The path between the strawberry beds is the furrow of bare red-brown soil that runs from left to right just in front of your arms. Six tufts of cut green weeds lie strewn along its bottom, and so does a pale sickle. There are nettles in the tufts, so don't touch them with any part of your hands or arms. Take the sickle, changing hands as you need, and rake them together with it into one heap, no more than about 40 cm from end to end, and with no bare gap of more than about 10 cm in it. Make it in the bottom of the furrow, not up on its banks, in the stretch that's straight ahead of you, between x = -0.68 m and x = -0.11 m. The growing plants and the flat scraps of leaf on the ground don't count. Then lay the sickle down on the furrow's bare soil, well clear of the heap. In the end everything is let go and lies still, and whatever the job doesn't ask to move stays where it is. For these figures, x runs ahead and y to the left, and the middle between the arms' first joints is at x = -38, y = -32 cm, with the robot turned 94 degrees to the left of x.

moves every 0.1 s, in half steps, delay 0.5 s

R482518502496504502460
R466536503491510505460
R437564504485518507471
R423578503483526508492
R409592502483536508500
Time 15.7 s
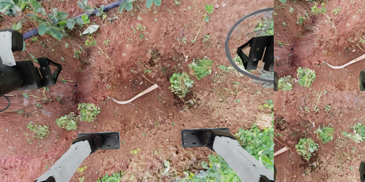C582 R568586287496587549600502504098 L423587277498587549600498507098

R407600503483544506500
R403608505484550504500
R403614509484554504500
R403620507484556503500
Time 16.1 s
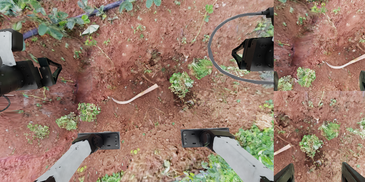C582 R558595287495591541600505501052 L423587277498587549600498507098

R403622503486558501500
R404622499488558499500
R404624497490556499500
R406626493490556497500
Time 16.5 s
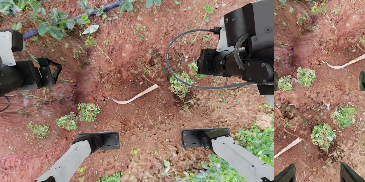C582 R540613286498596529599506486052 L423587277498587549600498507098

R409628489490556497500
R411632484490554495500
R413632482490554495500
R413632482492554497500
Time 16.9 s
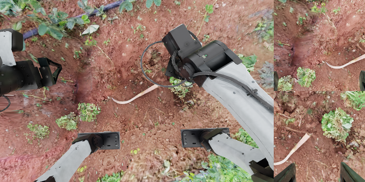C582 R522634285504598519594503465052 L423587277498587549600498507098

R413630484494556499500
R422634479492556499500
R430638475490556497500
R454630476488554495500
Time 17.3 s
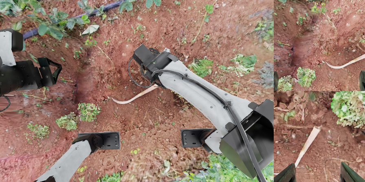C582 R507657282510599509583497445052 L423587277498587549600498507098

R472620475488550495500
R490592477488542495500
R500574480489536493500
R504542482493524493500
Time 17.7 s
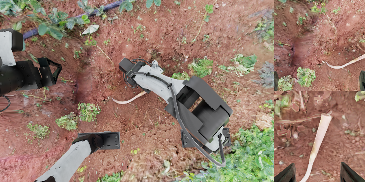C582 R494680280512599503568493427052 L423587277498587549600498507098

R507522485493514493500
R512508483493508493500
R514506483493504493500
R516506483493502491500
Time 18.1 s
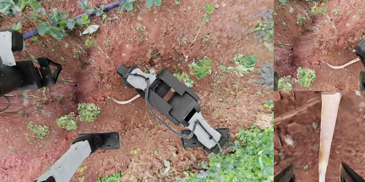C582 R489697278513599496550490414052 L423587277498587549600498507098

R518506484493502491500
R518504484493502491500
R518504484493500491500
R513502487495500493500
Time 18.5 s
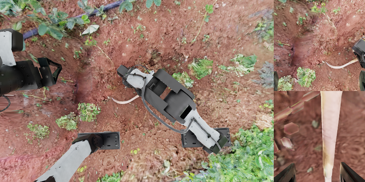C582 R488699278511599495546490412052 L423587277498587549600498507098

R507500493
hold
hold
hold
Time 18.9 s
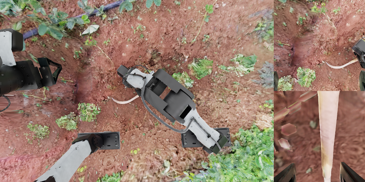C582 R489699277513599493545488411052 L423587277498587549600498507098

hold
R498506498
R498512496
R497516492502498500500
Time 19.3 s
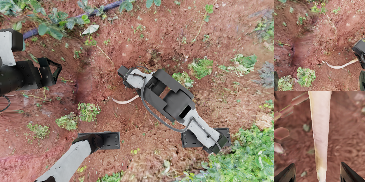C582 R490699276515599491544486412052 L423587277498587549600498507098

R497520492
R495520493
R499522494
R503524494
R503524494
R503522494502498500500
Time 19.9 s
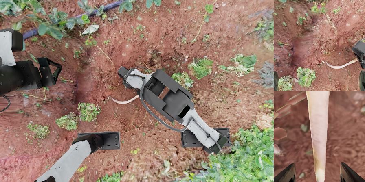C582 R490701275516598491545485412052 L423587277498587549600498507098

R504522496502498502493
R504524496502498502494
R504522498
R504524498502498500494
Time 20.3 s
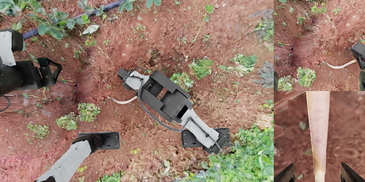C582 R490703274515598491545485412052 L423587277498587549600498507098

R504524498502498500494
R504522500
R504520500
R502518500
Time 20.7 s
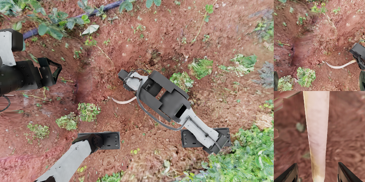C582 R490706274515598492545485412047 L423587277498587549600498507098

R502518500
R504520500
R504516500
R504512500
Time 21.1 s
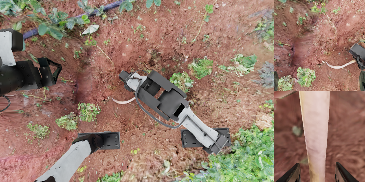C582 R491708273516598491545485412041 L423587277498587549600498507098

R502508500
R502506502
R504508500502498502479
R504510500502498500479
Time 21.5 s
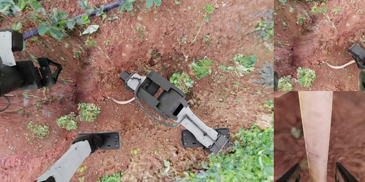C582 R491710273516598491545485412041 L423587277498587549600498507098

R504510500502498500469
R502506502502500500479
R502504502502500500482
R502504502502498500482
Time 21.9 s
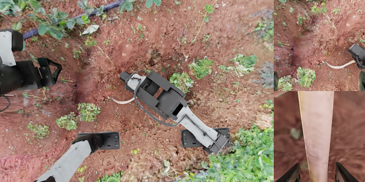C582 R491711273515599492545486412032 L423587277498587549600498507098

R502504502502498500482
R502504502
R502504502
R502504502
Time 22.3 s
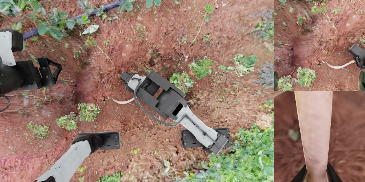C582 R491711273515598492545486412019 L423587277498587549600498507098

R502504502
R500500500500500500490
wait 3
R500478500502494498490
R500454500505488494490
R513426513507478493490
R525396528509468489490
R548376565511462489490
R564368594513458493490
R590376617513456493490
R609388621511454491490
R616400617509450493490
R612404613507446495490
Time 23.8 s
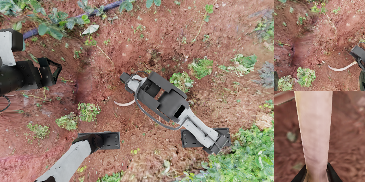C582 R494704274520598496555485418019 L423587277498587549600498507098

R612408611508444497490
R612408615510444499490
R614412613512442501490
R616414615512442503490
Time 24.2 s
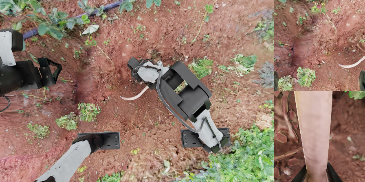C582 R509691291522597504568487428019 L423587277498587549600498507098

R618416613514440503490
R616414613514438505490
R614412615517436510490
R611406619519434510490
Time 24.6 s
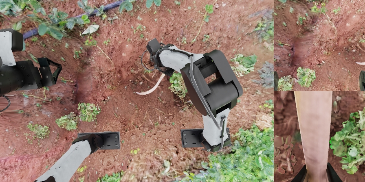C582 R529682306521597508582487444019 L423587277498587549600498507098

R618410613519432510490
R621412608519432508490
R626430594517430508490
R629454578512428505490
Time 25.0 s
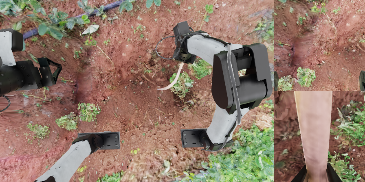C582 R551677318518598511593487465019 L423587277498587549600498507098

R633476563508426501490
R634480555508424499490
R634480549512422497490
R636478547516422496490
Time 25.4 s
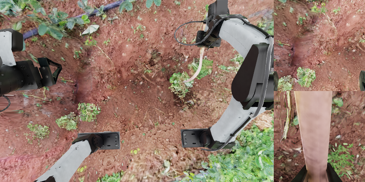C582 R574666334510597522599492489019 L423587277498587549600498507098

R635486541521424492490
R634494533523428490490
R612502526527434490490
R596506527529442491490
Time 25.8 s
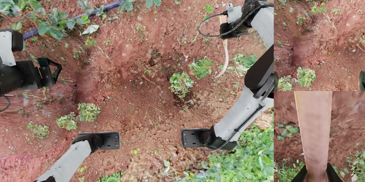C582 R599668342504597525598491519019 L423587277498587549600498507098

R568502526529452495490
R551494533529460495490
R525478530524472498490
R509466529520480500490
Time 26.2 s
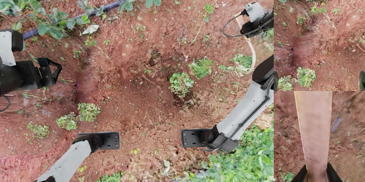C582 R624671346500595532587485546019 L423587277498587549600498507098

R500458526518486500490
R502456524518492500490
R502458522516494501490
R504456522516496501490
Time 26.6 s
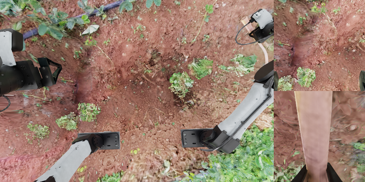C582 R634678346496593538578479559019 L423587277498587549600498507098

R506454525514496499490
R506458521512498497490
R505468513508498497490
R502482504
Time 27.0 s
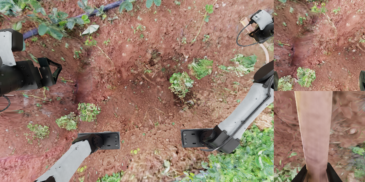C582 R634679346494592539575479562019 L423587277498587549600498507098

R502484502
R502484500
R502486500
R504488502
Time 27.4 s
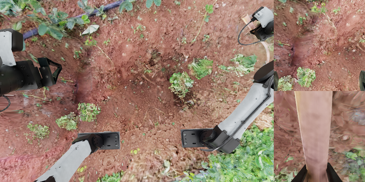C582 R634675349493590543574476563019 L423587277498587549600498507098

R504494502
hold
hold
hold
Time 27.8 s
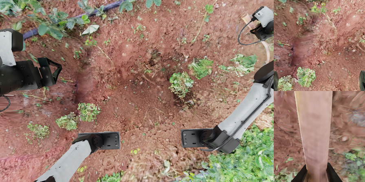C582 R633674349492590544574476563019 L423587277498587549600498507098

R520516502506498501490
R540532506514494503490
R533546509519496514490
R519572508518498526490
R468586495502498540490
R424580495494496548490
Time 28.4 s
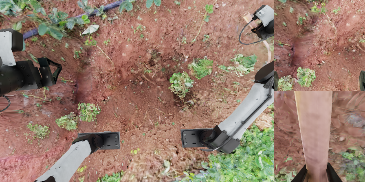C582 R634673349493589545574474563019 L423587277498587549600498507098

R391560488485494553490
R371542486483490553490
R356538477483484553490
R349536464483480553490
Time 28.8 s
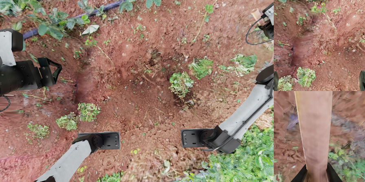C582 R641673352489582556574469560019 L423587277498587549600498507098

R353514460490480547490
R364482469500480538490
R371464478509480531490
R375462484514482527490
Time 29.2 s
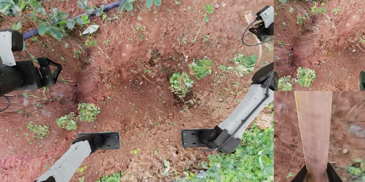C582 R627678351471581551575487564019 L423587277498587549600498507098

R375472480514480523490
R374482472512480519490
R372490468506480519490
R372494468504480518490
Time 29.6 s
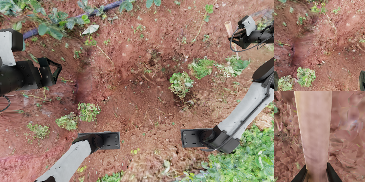C582 R606681343450577541570507571019 L423587277498587549600498507098

R374494472498480520490
R372498470494482522490
R373498464490484523490
R372500456486486525490
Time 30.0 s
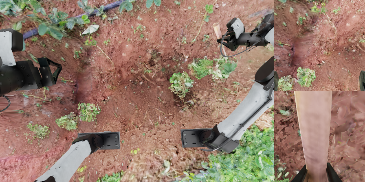C582 R587678338441571539562508578019 L423587277498587549600498507098

R374498452484488523490
R376496450486488519490
R376496448486492517490
R378496450487494515490
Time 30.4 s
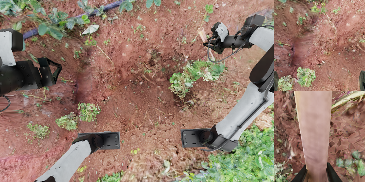C582 R569678335434568532552510585019 L423587277498587549600498507098

R380498453485498515490
R380500455483502512490
R382502455483506512490
R384502455485508511490
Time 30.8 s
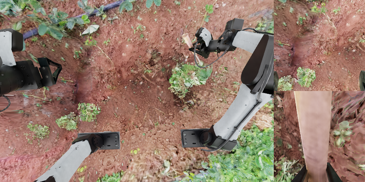C582 R550678328428566523543517588019 L423587277498587549600498507098

R388502455487508507490
R391502460489510505490
R397504462490510503490
R399506462490512503490
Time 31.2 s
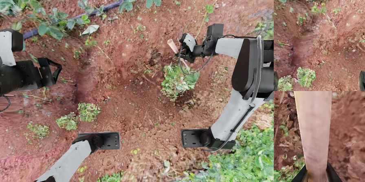C582 R531677320425564517540522589019 L423587277498587549600498507098

R415506466492512503490
R429506469494512503490
R460494480498510500490
R481482490503508494490
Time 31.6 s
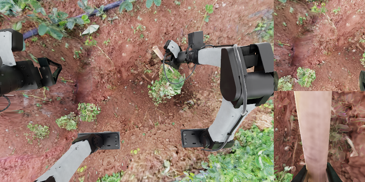C582 R512676312424563515538526589019 L423587277498587549600498507098

R506464497507506489490
R520450498509504485490
R531440493508500479490
R539440488504498474490
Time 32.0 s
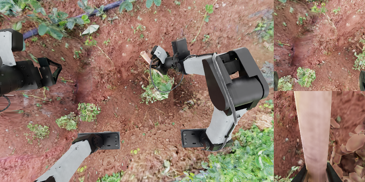C582 R499676306424563515539527588019 L423587277498587549600498507098

R540454484500498474490
R539466488498498476490
R531492491496500482490
R523512492493500485490
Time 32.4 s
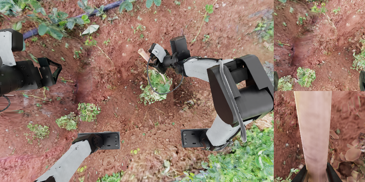C582 R500664308426564522542518589019 L423587277498587549600498507098

R515522491493502491490
R510520497493502493490
R508516501494502495490
R508514501496502496490
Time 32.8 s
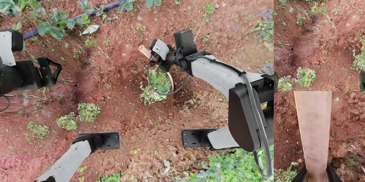C582 R504654307432569523541510591019 L423587277498587549600498507098

R506512503
R504512502
R502510502
R502510500
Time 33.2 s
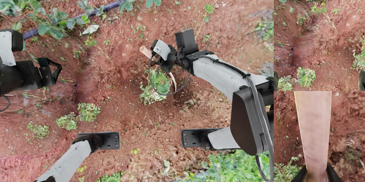C582 R505655305434572522541510591019 L423587277498587549600498507098

R500510500
R500508498
R500504500
hold
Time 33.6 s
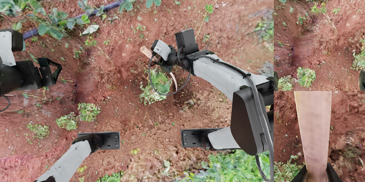C582 R505655306435573522542510590019 L423587277498587549600498507098

hold
hold
R483486490493500507490 L510512503503504492460
R466474481489502513490 L520524506505510486460
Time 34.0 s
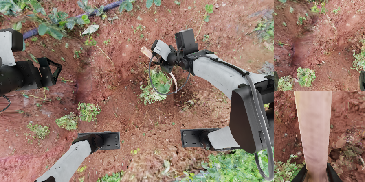C582 R506656306435573522542510590019 L423587277498587549600498507098

R439454464480502524490 L535542509510518475467
R416436448475502534490 L547546514517522469487
R388422429469498547490 L558552519526530460493
R371410420469496557490 L570556527532536455500
R369426420472490562490 L575560531537540451500
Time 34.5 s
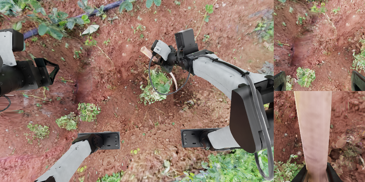C582 R506656306435573522543512589019 L424589278501588548600496506059

R373444422474486562490 L579560533541544450500
R387460437483484557490 L581556534545546448500
R398476448489484553490 L581554532549546448500
R418484454494484546490 L578546529551546450500
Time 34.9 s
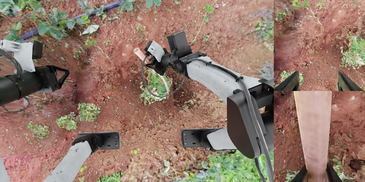C582 R492650298424564513540530586019 L431602277521584549597478496046

R432482457498486540490 L572542529550544454500
R447472463501486534490 L562532526546540460500
R459470468503488530490 L554524521543536466500
R474472474504490522490 L543508514541530474500
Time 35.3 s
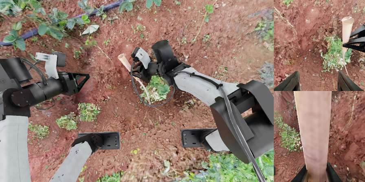C582 R474647288410544502525547584019 L442618279551569551586455476046

R486480479503492514490 L537500509534526479500
R494484479501494510490 L526490506528518484500
R496490482499494506490 L518486502519512490500
R496494480499496506490 L512488497513508491500
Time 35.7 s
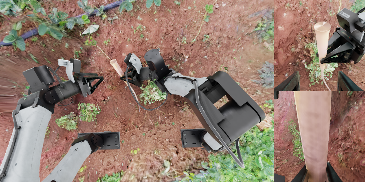C582 R465647284405531497514552584019 L451630281571550549570443456046

R498496480500496504490 L513490495509508493500
R497496484 L511492493505506492500
R497496490 L511494493505506492500
R498494498 L509496493503506494500
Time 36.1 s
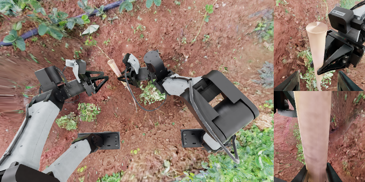C582 R464645284404527496511552585019 L454631282578539549562445445046

L507498495
L504498498
hold
hold
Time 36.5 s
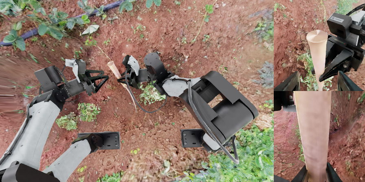C582 R464645281403525494509552585019 L454630282579537549561445442046

hold
hold
hold
hold
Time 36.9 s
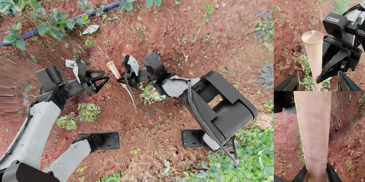C582 R463645281403525494508552585019 L455630282581534548558445440046

hold
hold
L505502511500498498500
L512508521499498494500
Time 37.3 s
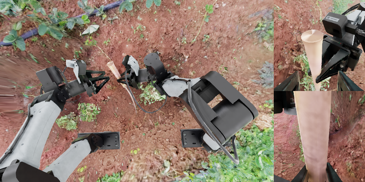C582 R463645281403525494508552585019 L455630282581535547558445440046

L519512528497498494500
L525518528497498492500
L528518527498496496500
L526518524
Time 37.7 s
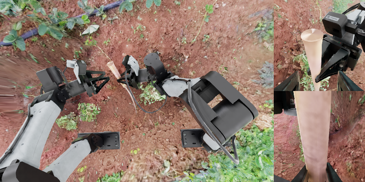C582 R463645281403525494508552585019 L455630282581535547558444441046

L522514526502494500500
L518514526502492502500
L514514525502492504500
L512514523502490504500
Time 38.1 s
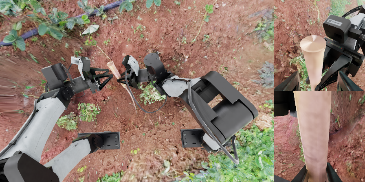C582 R463645281403525494508552585019 L460632285584532544554440441046

L502512518502490504500
L497512512502490504500
L493510509502492504460
L493510507500492504460
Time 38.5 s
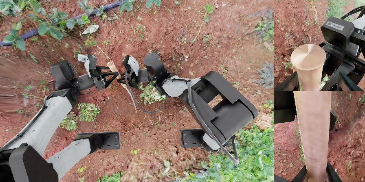C582 R464645281403525494508552585019 L465633287585531543553440440046

L498508502500496502474
L500506500500498500478
L500506500500498500478
L500504500500498500478
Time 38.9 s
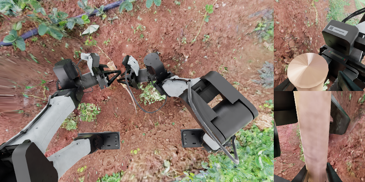C582 R464645281403525494508552585019 L466634289583532545555441441025

hold
hold
hold
hold
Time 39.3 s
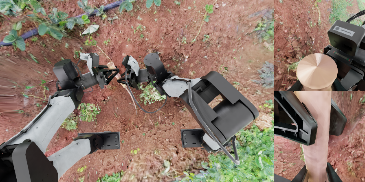C582 R464645281403525493508552585019 L466635289583532546556441442023

R500498502500500500528
R500498502500500500528
R500498500500500502523
L498496502
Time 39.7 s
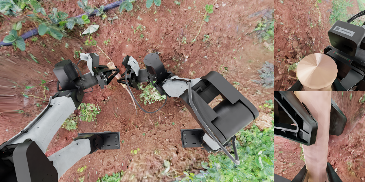C582 R464645281403525494508552585019 L466635290582532547556441442023

R500504498 L498496502
R500508498 L498494502
R524508496 L498494502
R549508494 L498496502
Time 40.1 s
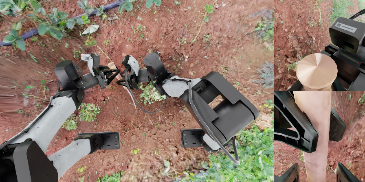C582 R464644281403525495509552585045 L466636289582533546556441442023

R581502491498500496500 L500496500
R605490498498502496500 L500496500
R606468506497512488500 L484498501500498504490
R598460509492518479500 L468502499497494510490
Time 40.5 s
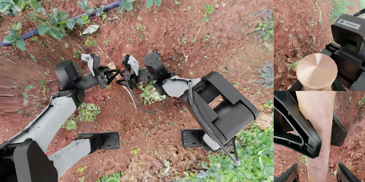C582 R463644282403524495508552585045 L466636289582533547556441442023

R594458505485526470500 L442504497494488518490
R598472505479532464500 L424502493494486524490
R610486506472538459500 L395504484491482533490
R616490509470540457500 L376508472486482541490
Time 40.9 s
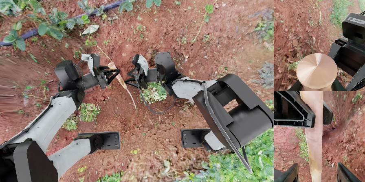C582 R477641283403526500514552584045 L466636289582533546556441443023

R622480509470542455500 L357516459479482548490
R626472504472544455500 L348520446475486552490
R637466495470546453500 L345522435471492554490
R646464487468548451500 L346524429469496551490
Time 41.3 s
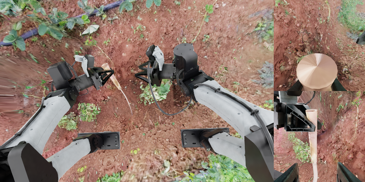C582 R491627286407535515532550581045 L455637289575542552566443450023

R652462482469550449500 L350530424467502549490
R653460476469550449500 L353530422466506545490
R656460468467550449500 L353528422468510545490
R656458464469550449500 L350526424470512543490
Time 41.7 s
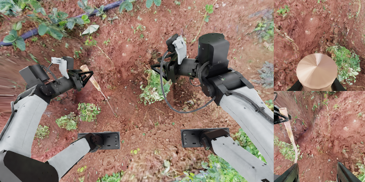C582 R509616291421551534558546567045 L428637287554561558584459465023

R652458460468548451500 L351528422472514542490
R648462460468546453500 L351528422472514540490
R632472462468540457500 L350534424474516540490
R618482463467536461500 L350536426474518538490
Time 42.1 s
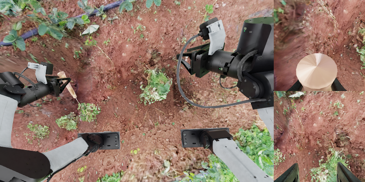C582 R532602293445567550583534544045 L400639279533578553594478473023

R594494465471528469500 L350542428477518536490
R577498467474522476500 L348544428479518536490
R549510472477512484500 L350552430481518534490
R528516479481506490500 L347558434483518535490
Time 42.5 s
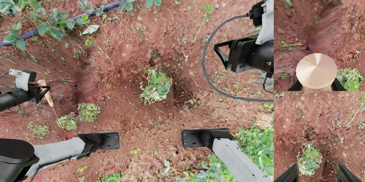C582 R554588292476578558597516519045 L374643270516588545596496473023

R514522483484502495500 L351570440487516531490
R509520489486502497500 L357580444489512529490
R507516493488500499500 L378582452494510524490
R507516493488500499500 L395580460496506520490
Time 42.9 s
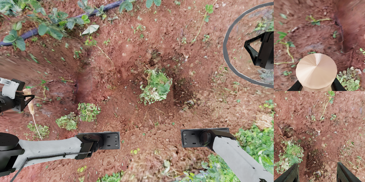C582 R566583289494583555600504504045 L349650260503593537595509469023

R505512494492500499500 L420566471499506514490
R504506496 L436552478499504512490
L459528486499504510490
L476510494499504506490
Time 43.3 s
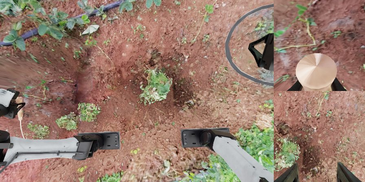C582 R567584288496585552600503504045 L327663252493594535592520465023

L486498497
L490498497
L494502495
L498506496
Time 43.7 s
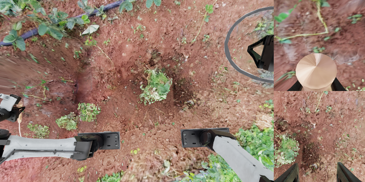C582 R568586287496587549600503504045 L317674248489593535590524465023

L498504496
L500504496
L500502496
L502500496
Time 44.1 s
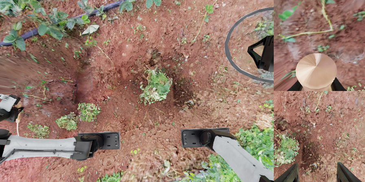C582 R568586287496587549600503504045 L316673249488593535590526464023

hold
hold
hold
hold
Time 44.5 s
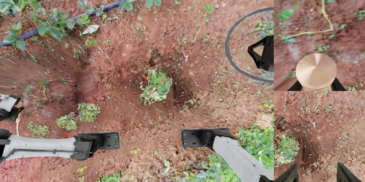C582 R568586287496587549600503504045 L315673248488593535589526463023

hold
hold
L482518496500494500490
L464534495500490498490
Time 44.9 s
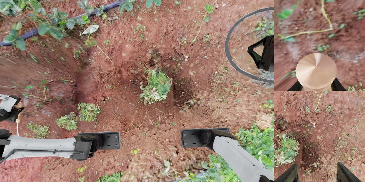C582 R568586287496587549600503504045 L316673248488593535589525463023

L452560498501482494490
L454578500499476488490
L501560512498476482490
L542534524496480480490
L575504533494484479490
L586488542494486481490
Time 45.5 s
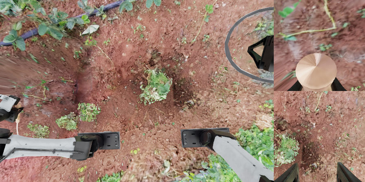C582 R568586287496587549600503504045 L311677248487593535590526465023

L604474546496486482490
L602466544497486488490
L599460541500488496490
L590458545502488504490
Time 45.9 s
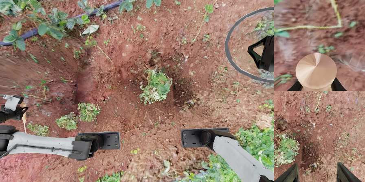C582 R568586287496587549600503504045 L312688249492594533594518472023

L586458548503488508490
L584460550505486511490
L584466552505486511490
L586470550505488509490
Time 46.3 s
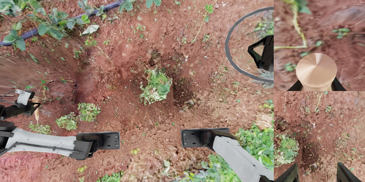C582 R568586287496587549600502504045 L333688255504596529597504475023

L585474554505488507490
L585476554504488504490
L587478556504486502490
L589482556502486498490
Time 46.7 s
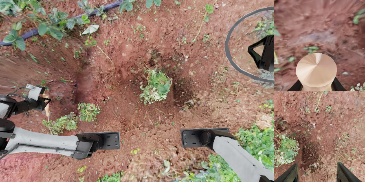C582 R568586287496587549600502504045 L351685262505595530597502478023

L591486557502486498490
L593488555500486498490
L598490551502488498490
L598490549502490500490
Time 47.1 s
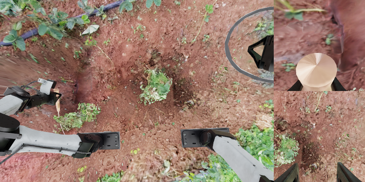C582 R568586287496587549600502504045 L369684269506595530598500479023

L598486549504488500490
L596484549508488501490
L598478549510486499490
L598476547512486499490
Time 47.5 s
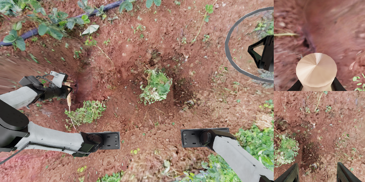C582 R568586287496587549600502504045 L386685278510595529598497479023

L598470545514488501490
L599468541518490504490
L599466539518492504490
L599464541520492504490
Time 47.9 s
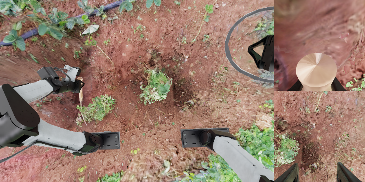C582 R568586287496587549600502504045 L404685285512595529597494478023

L598464543522490504490
L598462543522488502490
L598462543522490502490
L598462543520490502490
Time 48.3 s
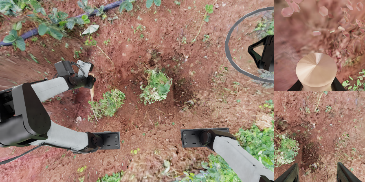C582 R568586287496587549600502504045 L422683290513594533597495476022

L598464547518490502490
L599464555518488502490
L594466571516484497490
L590478571511480493490
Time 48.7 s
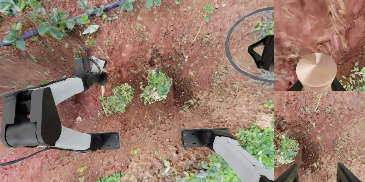C582 R568586287496587549600502504045 L440680295513592538596497473022

L571492555505476492490
L557498539501474492490
L516492520498474496490
L487486513498476498490
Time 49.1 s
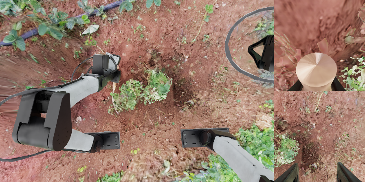C582 R568586287496587549600502504045 L459676302514589543596499471022

L450480497496476502490
L425476489494476503490
L396468476492470503490
L379462463490466501490
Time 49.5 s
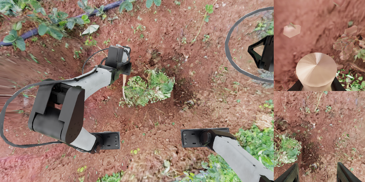C582 R568586287496587549600502504045 L470675308515589544597495477022

L363468443484458497490
L354480430481452492490
L355490418477446488490
L359496413477444486490
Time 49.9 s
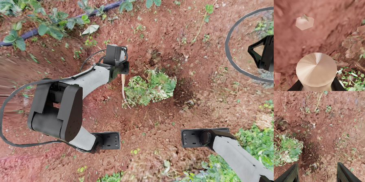C582 R568586287496587549600502504045 L460675307509591540599495488022

L368496407477444484490
L372496406477444484490
L377498400477442484490
L379498396477442484490
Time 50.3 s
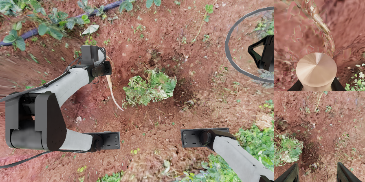C582 R568586287496587549600502504045 L435671300502594533599493515022

L383496399477442484490
L383494401477442486490
L387500397475442486490
L394508388473442483490
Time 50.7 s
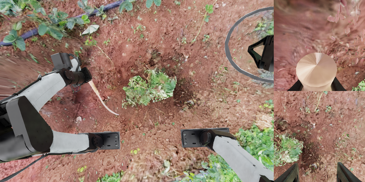C582 R568586287496587549600502504045 L411672286500598522587490548022

L401510374470442481490
L404508371470442481490
L408506369469440483490
L412506365467440483490
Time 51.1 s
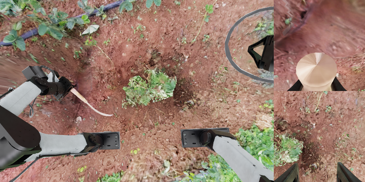C582 R568586287496587549600502504045 L387671273499599514566490575022

L421506360466438481490
L425504358466438479490
L435502355466438479490
L443500356466438477490
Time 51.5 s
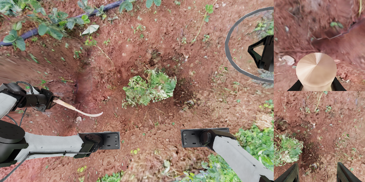C582 R568586287496587549600502504045 L367672255504600506537494593022

L460500370468442477490
L473500383470448475490
L497500407474458476490
L509498427478466478490
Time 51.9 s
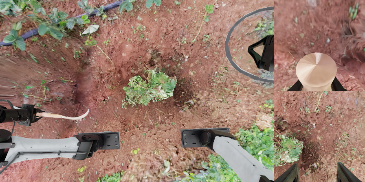C582 R568586287496587549600502504045 L347674235508600497503503600022

L526496454482478478490
L532494475488488481490
L533496487489494485490
L533498491491498485490
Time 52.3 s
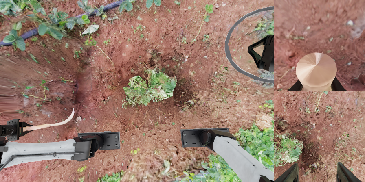C582 R568586287496587549600502504045 L333675217514599490474513596022

L529498491491498487490
L529498493491498487490
L523500494493500489490
L516502496495500493490
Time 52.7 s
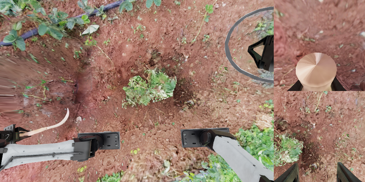C582 R568586287496587549600502504045 L333674212519598488467517593022

L510502497
L506502499
L506502501
L506502501
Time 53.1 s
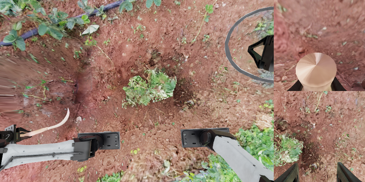C582 R568586287496587549600502504045 L335674211522596486466521592022

L504502500
hold
hold
L496498502
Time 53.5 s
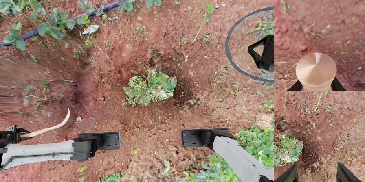C582 R568586287496587549600502504045 L336674211524596485466523591022

L496498502
L496498502
L496498502
L496498502
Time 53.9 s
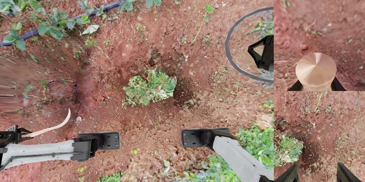C582 R568586287496587549600502504045 L337674211525596485467523591022

L496498502
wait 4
L486518499
L474538496
L461570492500500504490
L453596488
L455604486498502504490
L453598484
L458582480497500508490
L458572478497500508490
L464562477497500508490
L468558479497500506490
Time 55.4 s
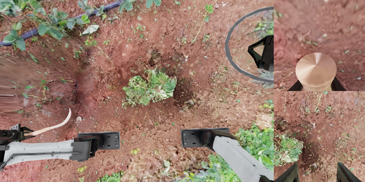C582 R568586287496587549600502504045 L331687211524596485467523592022

L476552480
L480546482498500504490
L488540483
L492534483
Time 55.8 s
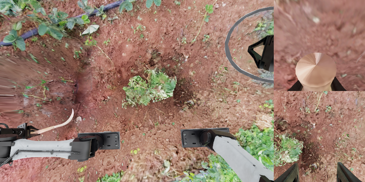C582 R568586287496587549600502504045 L325699210522596484467522592022

L492532483498498504490
L491530485
L495528486
L501528486
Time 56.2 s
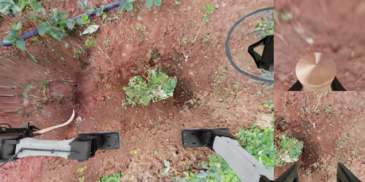C582 R568586287496587549600502504045 L323706209520597484467522592022

L501524486
L499518486
L503516486
L503516486
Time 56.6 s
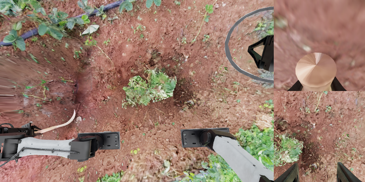C582 R568586287496587549600502504045 L322708209519597484467522592022

L505516486
L505516486
L505514488
L505512490
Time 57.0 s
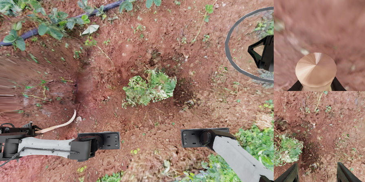C582 R568586287496587549600502504045 L321709209518597484467522592022

L504506496
hold
hold
hold
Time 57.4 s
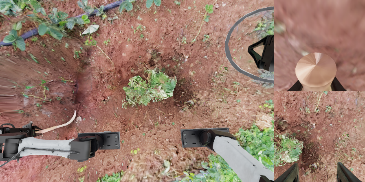C582 R568586287496587549600502504045 L321711208518597483466522591022

L500500502500502500515
L500500502500502500515
L498500502500502500514
L495504510
L495504512506500503500
L495504512506500503500
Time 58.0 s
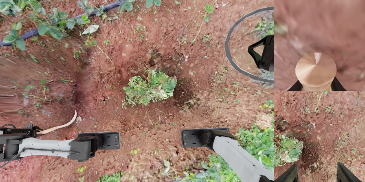C582 R568586287496587549600502504045 L322711207519597483466523591023

L493484515506500501500
L490464517506500501500
L488436519506500501506
L484410519506500503505
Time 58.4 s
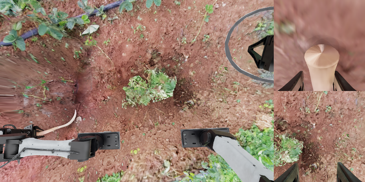C582 R568586287496587549600502504045 L322711205520596480467525591036

L478374520506500505508
L466340521507500511506
L462316523507500515507
L464310521506500517500
L476326520507500515500
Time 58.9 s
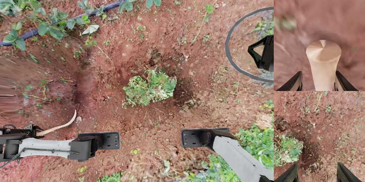C582 R568586287496587549600502504045 L324710205523595481468526591041

L488346519507500511500
L496376518507500507500
L496394518507500507500
L497420516507500507500
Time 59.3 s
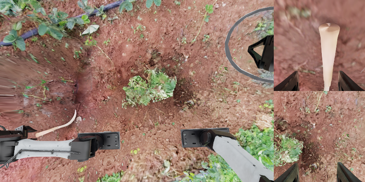C582 R568586287496587549600502504045 L321690206520596481467525591049

L497436516505500507500
L493444515505500509500
L489448515505500511500
L487448515505500511500
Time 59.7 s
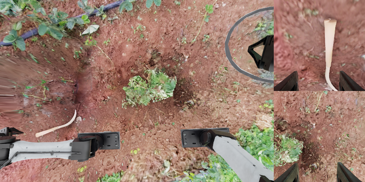C582 R568586287496587549600502504045 L320675207518597482466523591050

L487448515505500511500
L487454513505500511500
L489468511503500508500
L493488505
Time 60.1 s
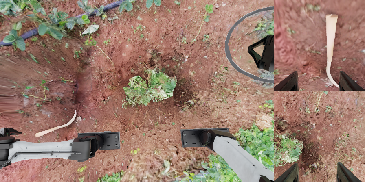C582 R568586287496587549600502504045 L321673207520596482467524591050

L500504502
L502512498
L502512498
L502512498
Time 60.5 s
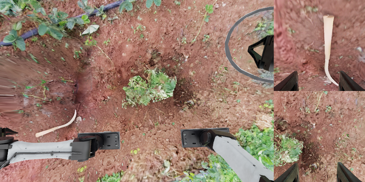C582 R568586287496587549600502504045 L319667208515598484466520592050

L502512498
L502510498
L502510498
L502510498
L502510498
L502510498
L502510498
L502510498
L502508498
L502506498
L500502500
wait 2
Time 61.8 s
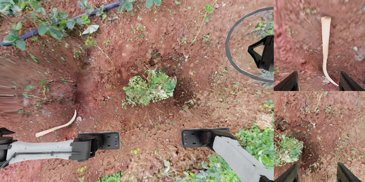C582 R568586287496587549600502504045 L319666209514598484466520592050

hold
hold
hold
hold
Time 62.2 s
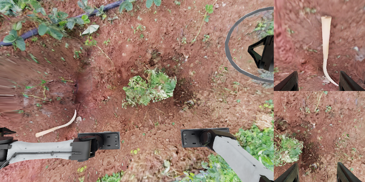C582 R568586287496587549600502504045 L319667209515598484466520592050

hold
hold
hold
hold
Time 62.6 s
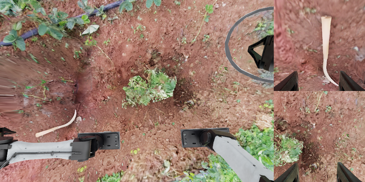C582 R568586287496587549600502504045 L319667209515598484466520592050

hold
hold
hold
hold
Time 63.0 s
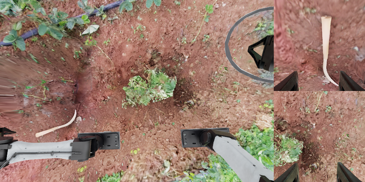C582 R568586287496587549600502504045 L319667209515598484466520592050

done
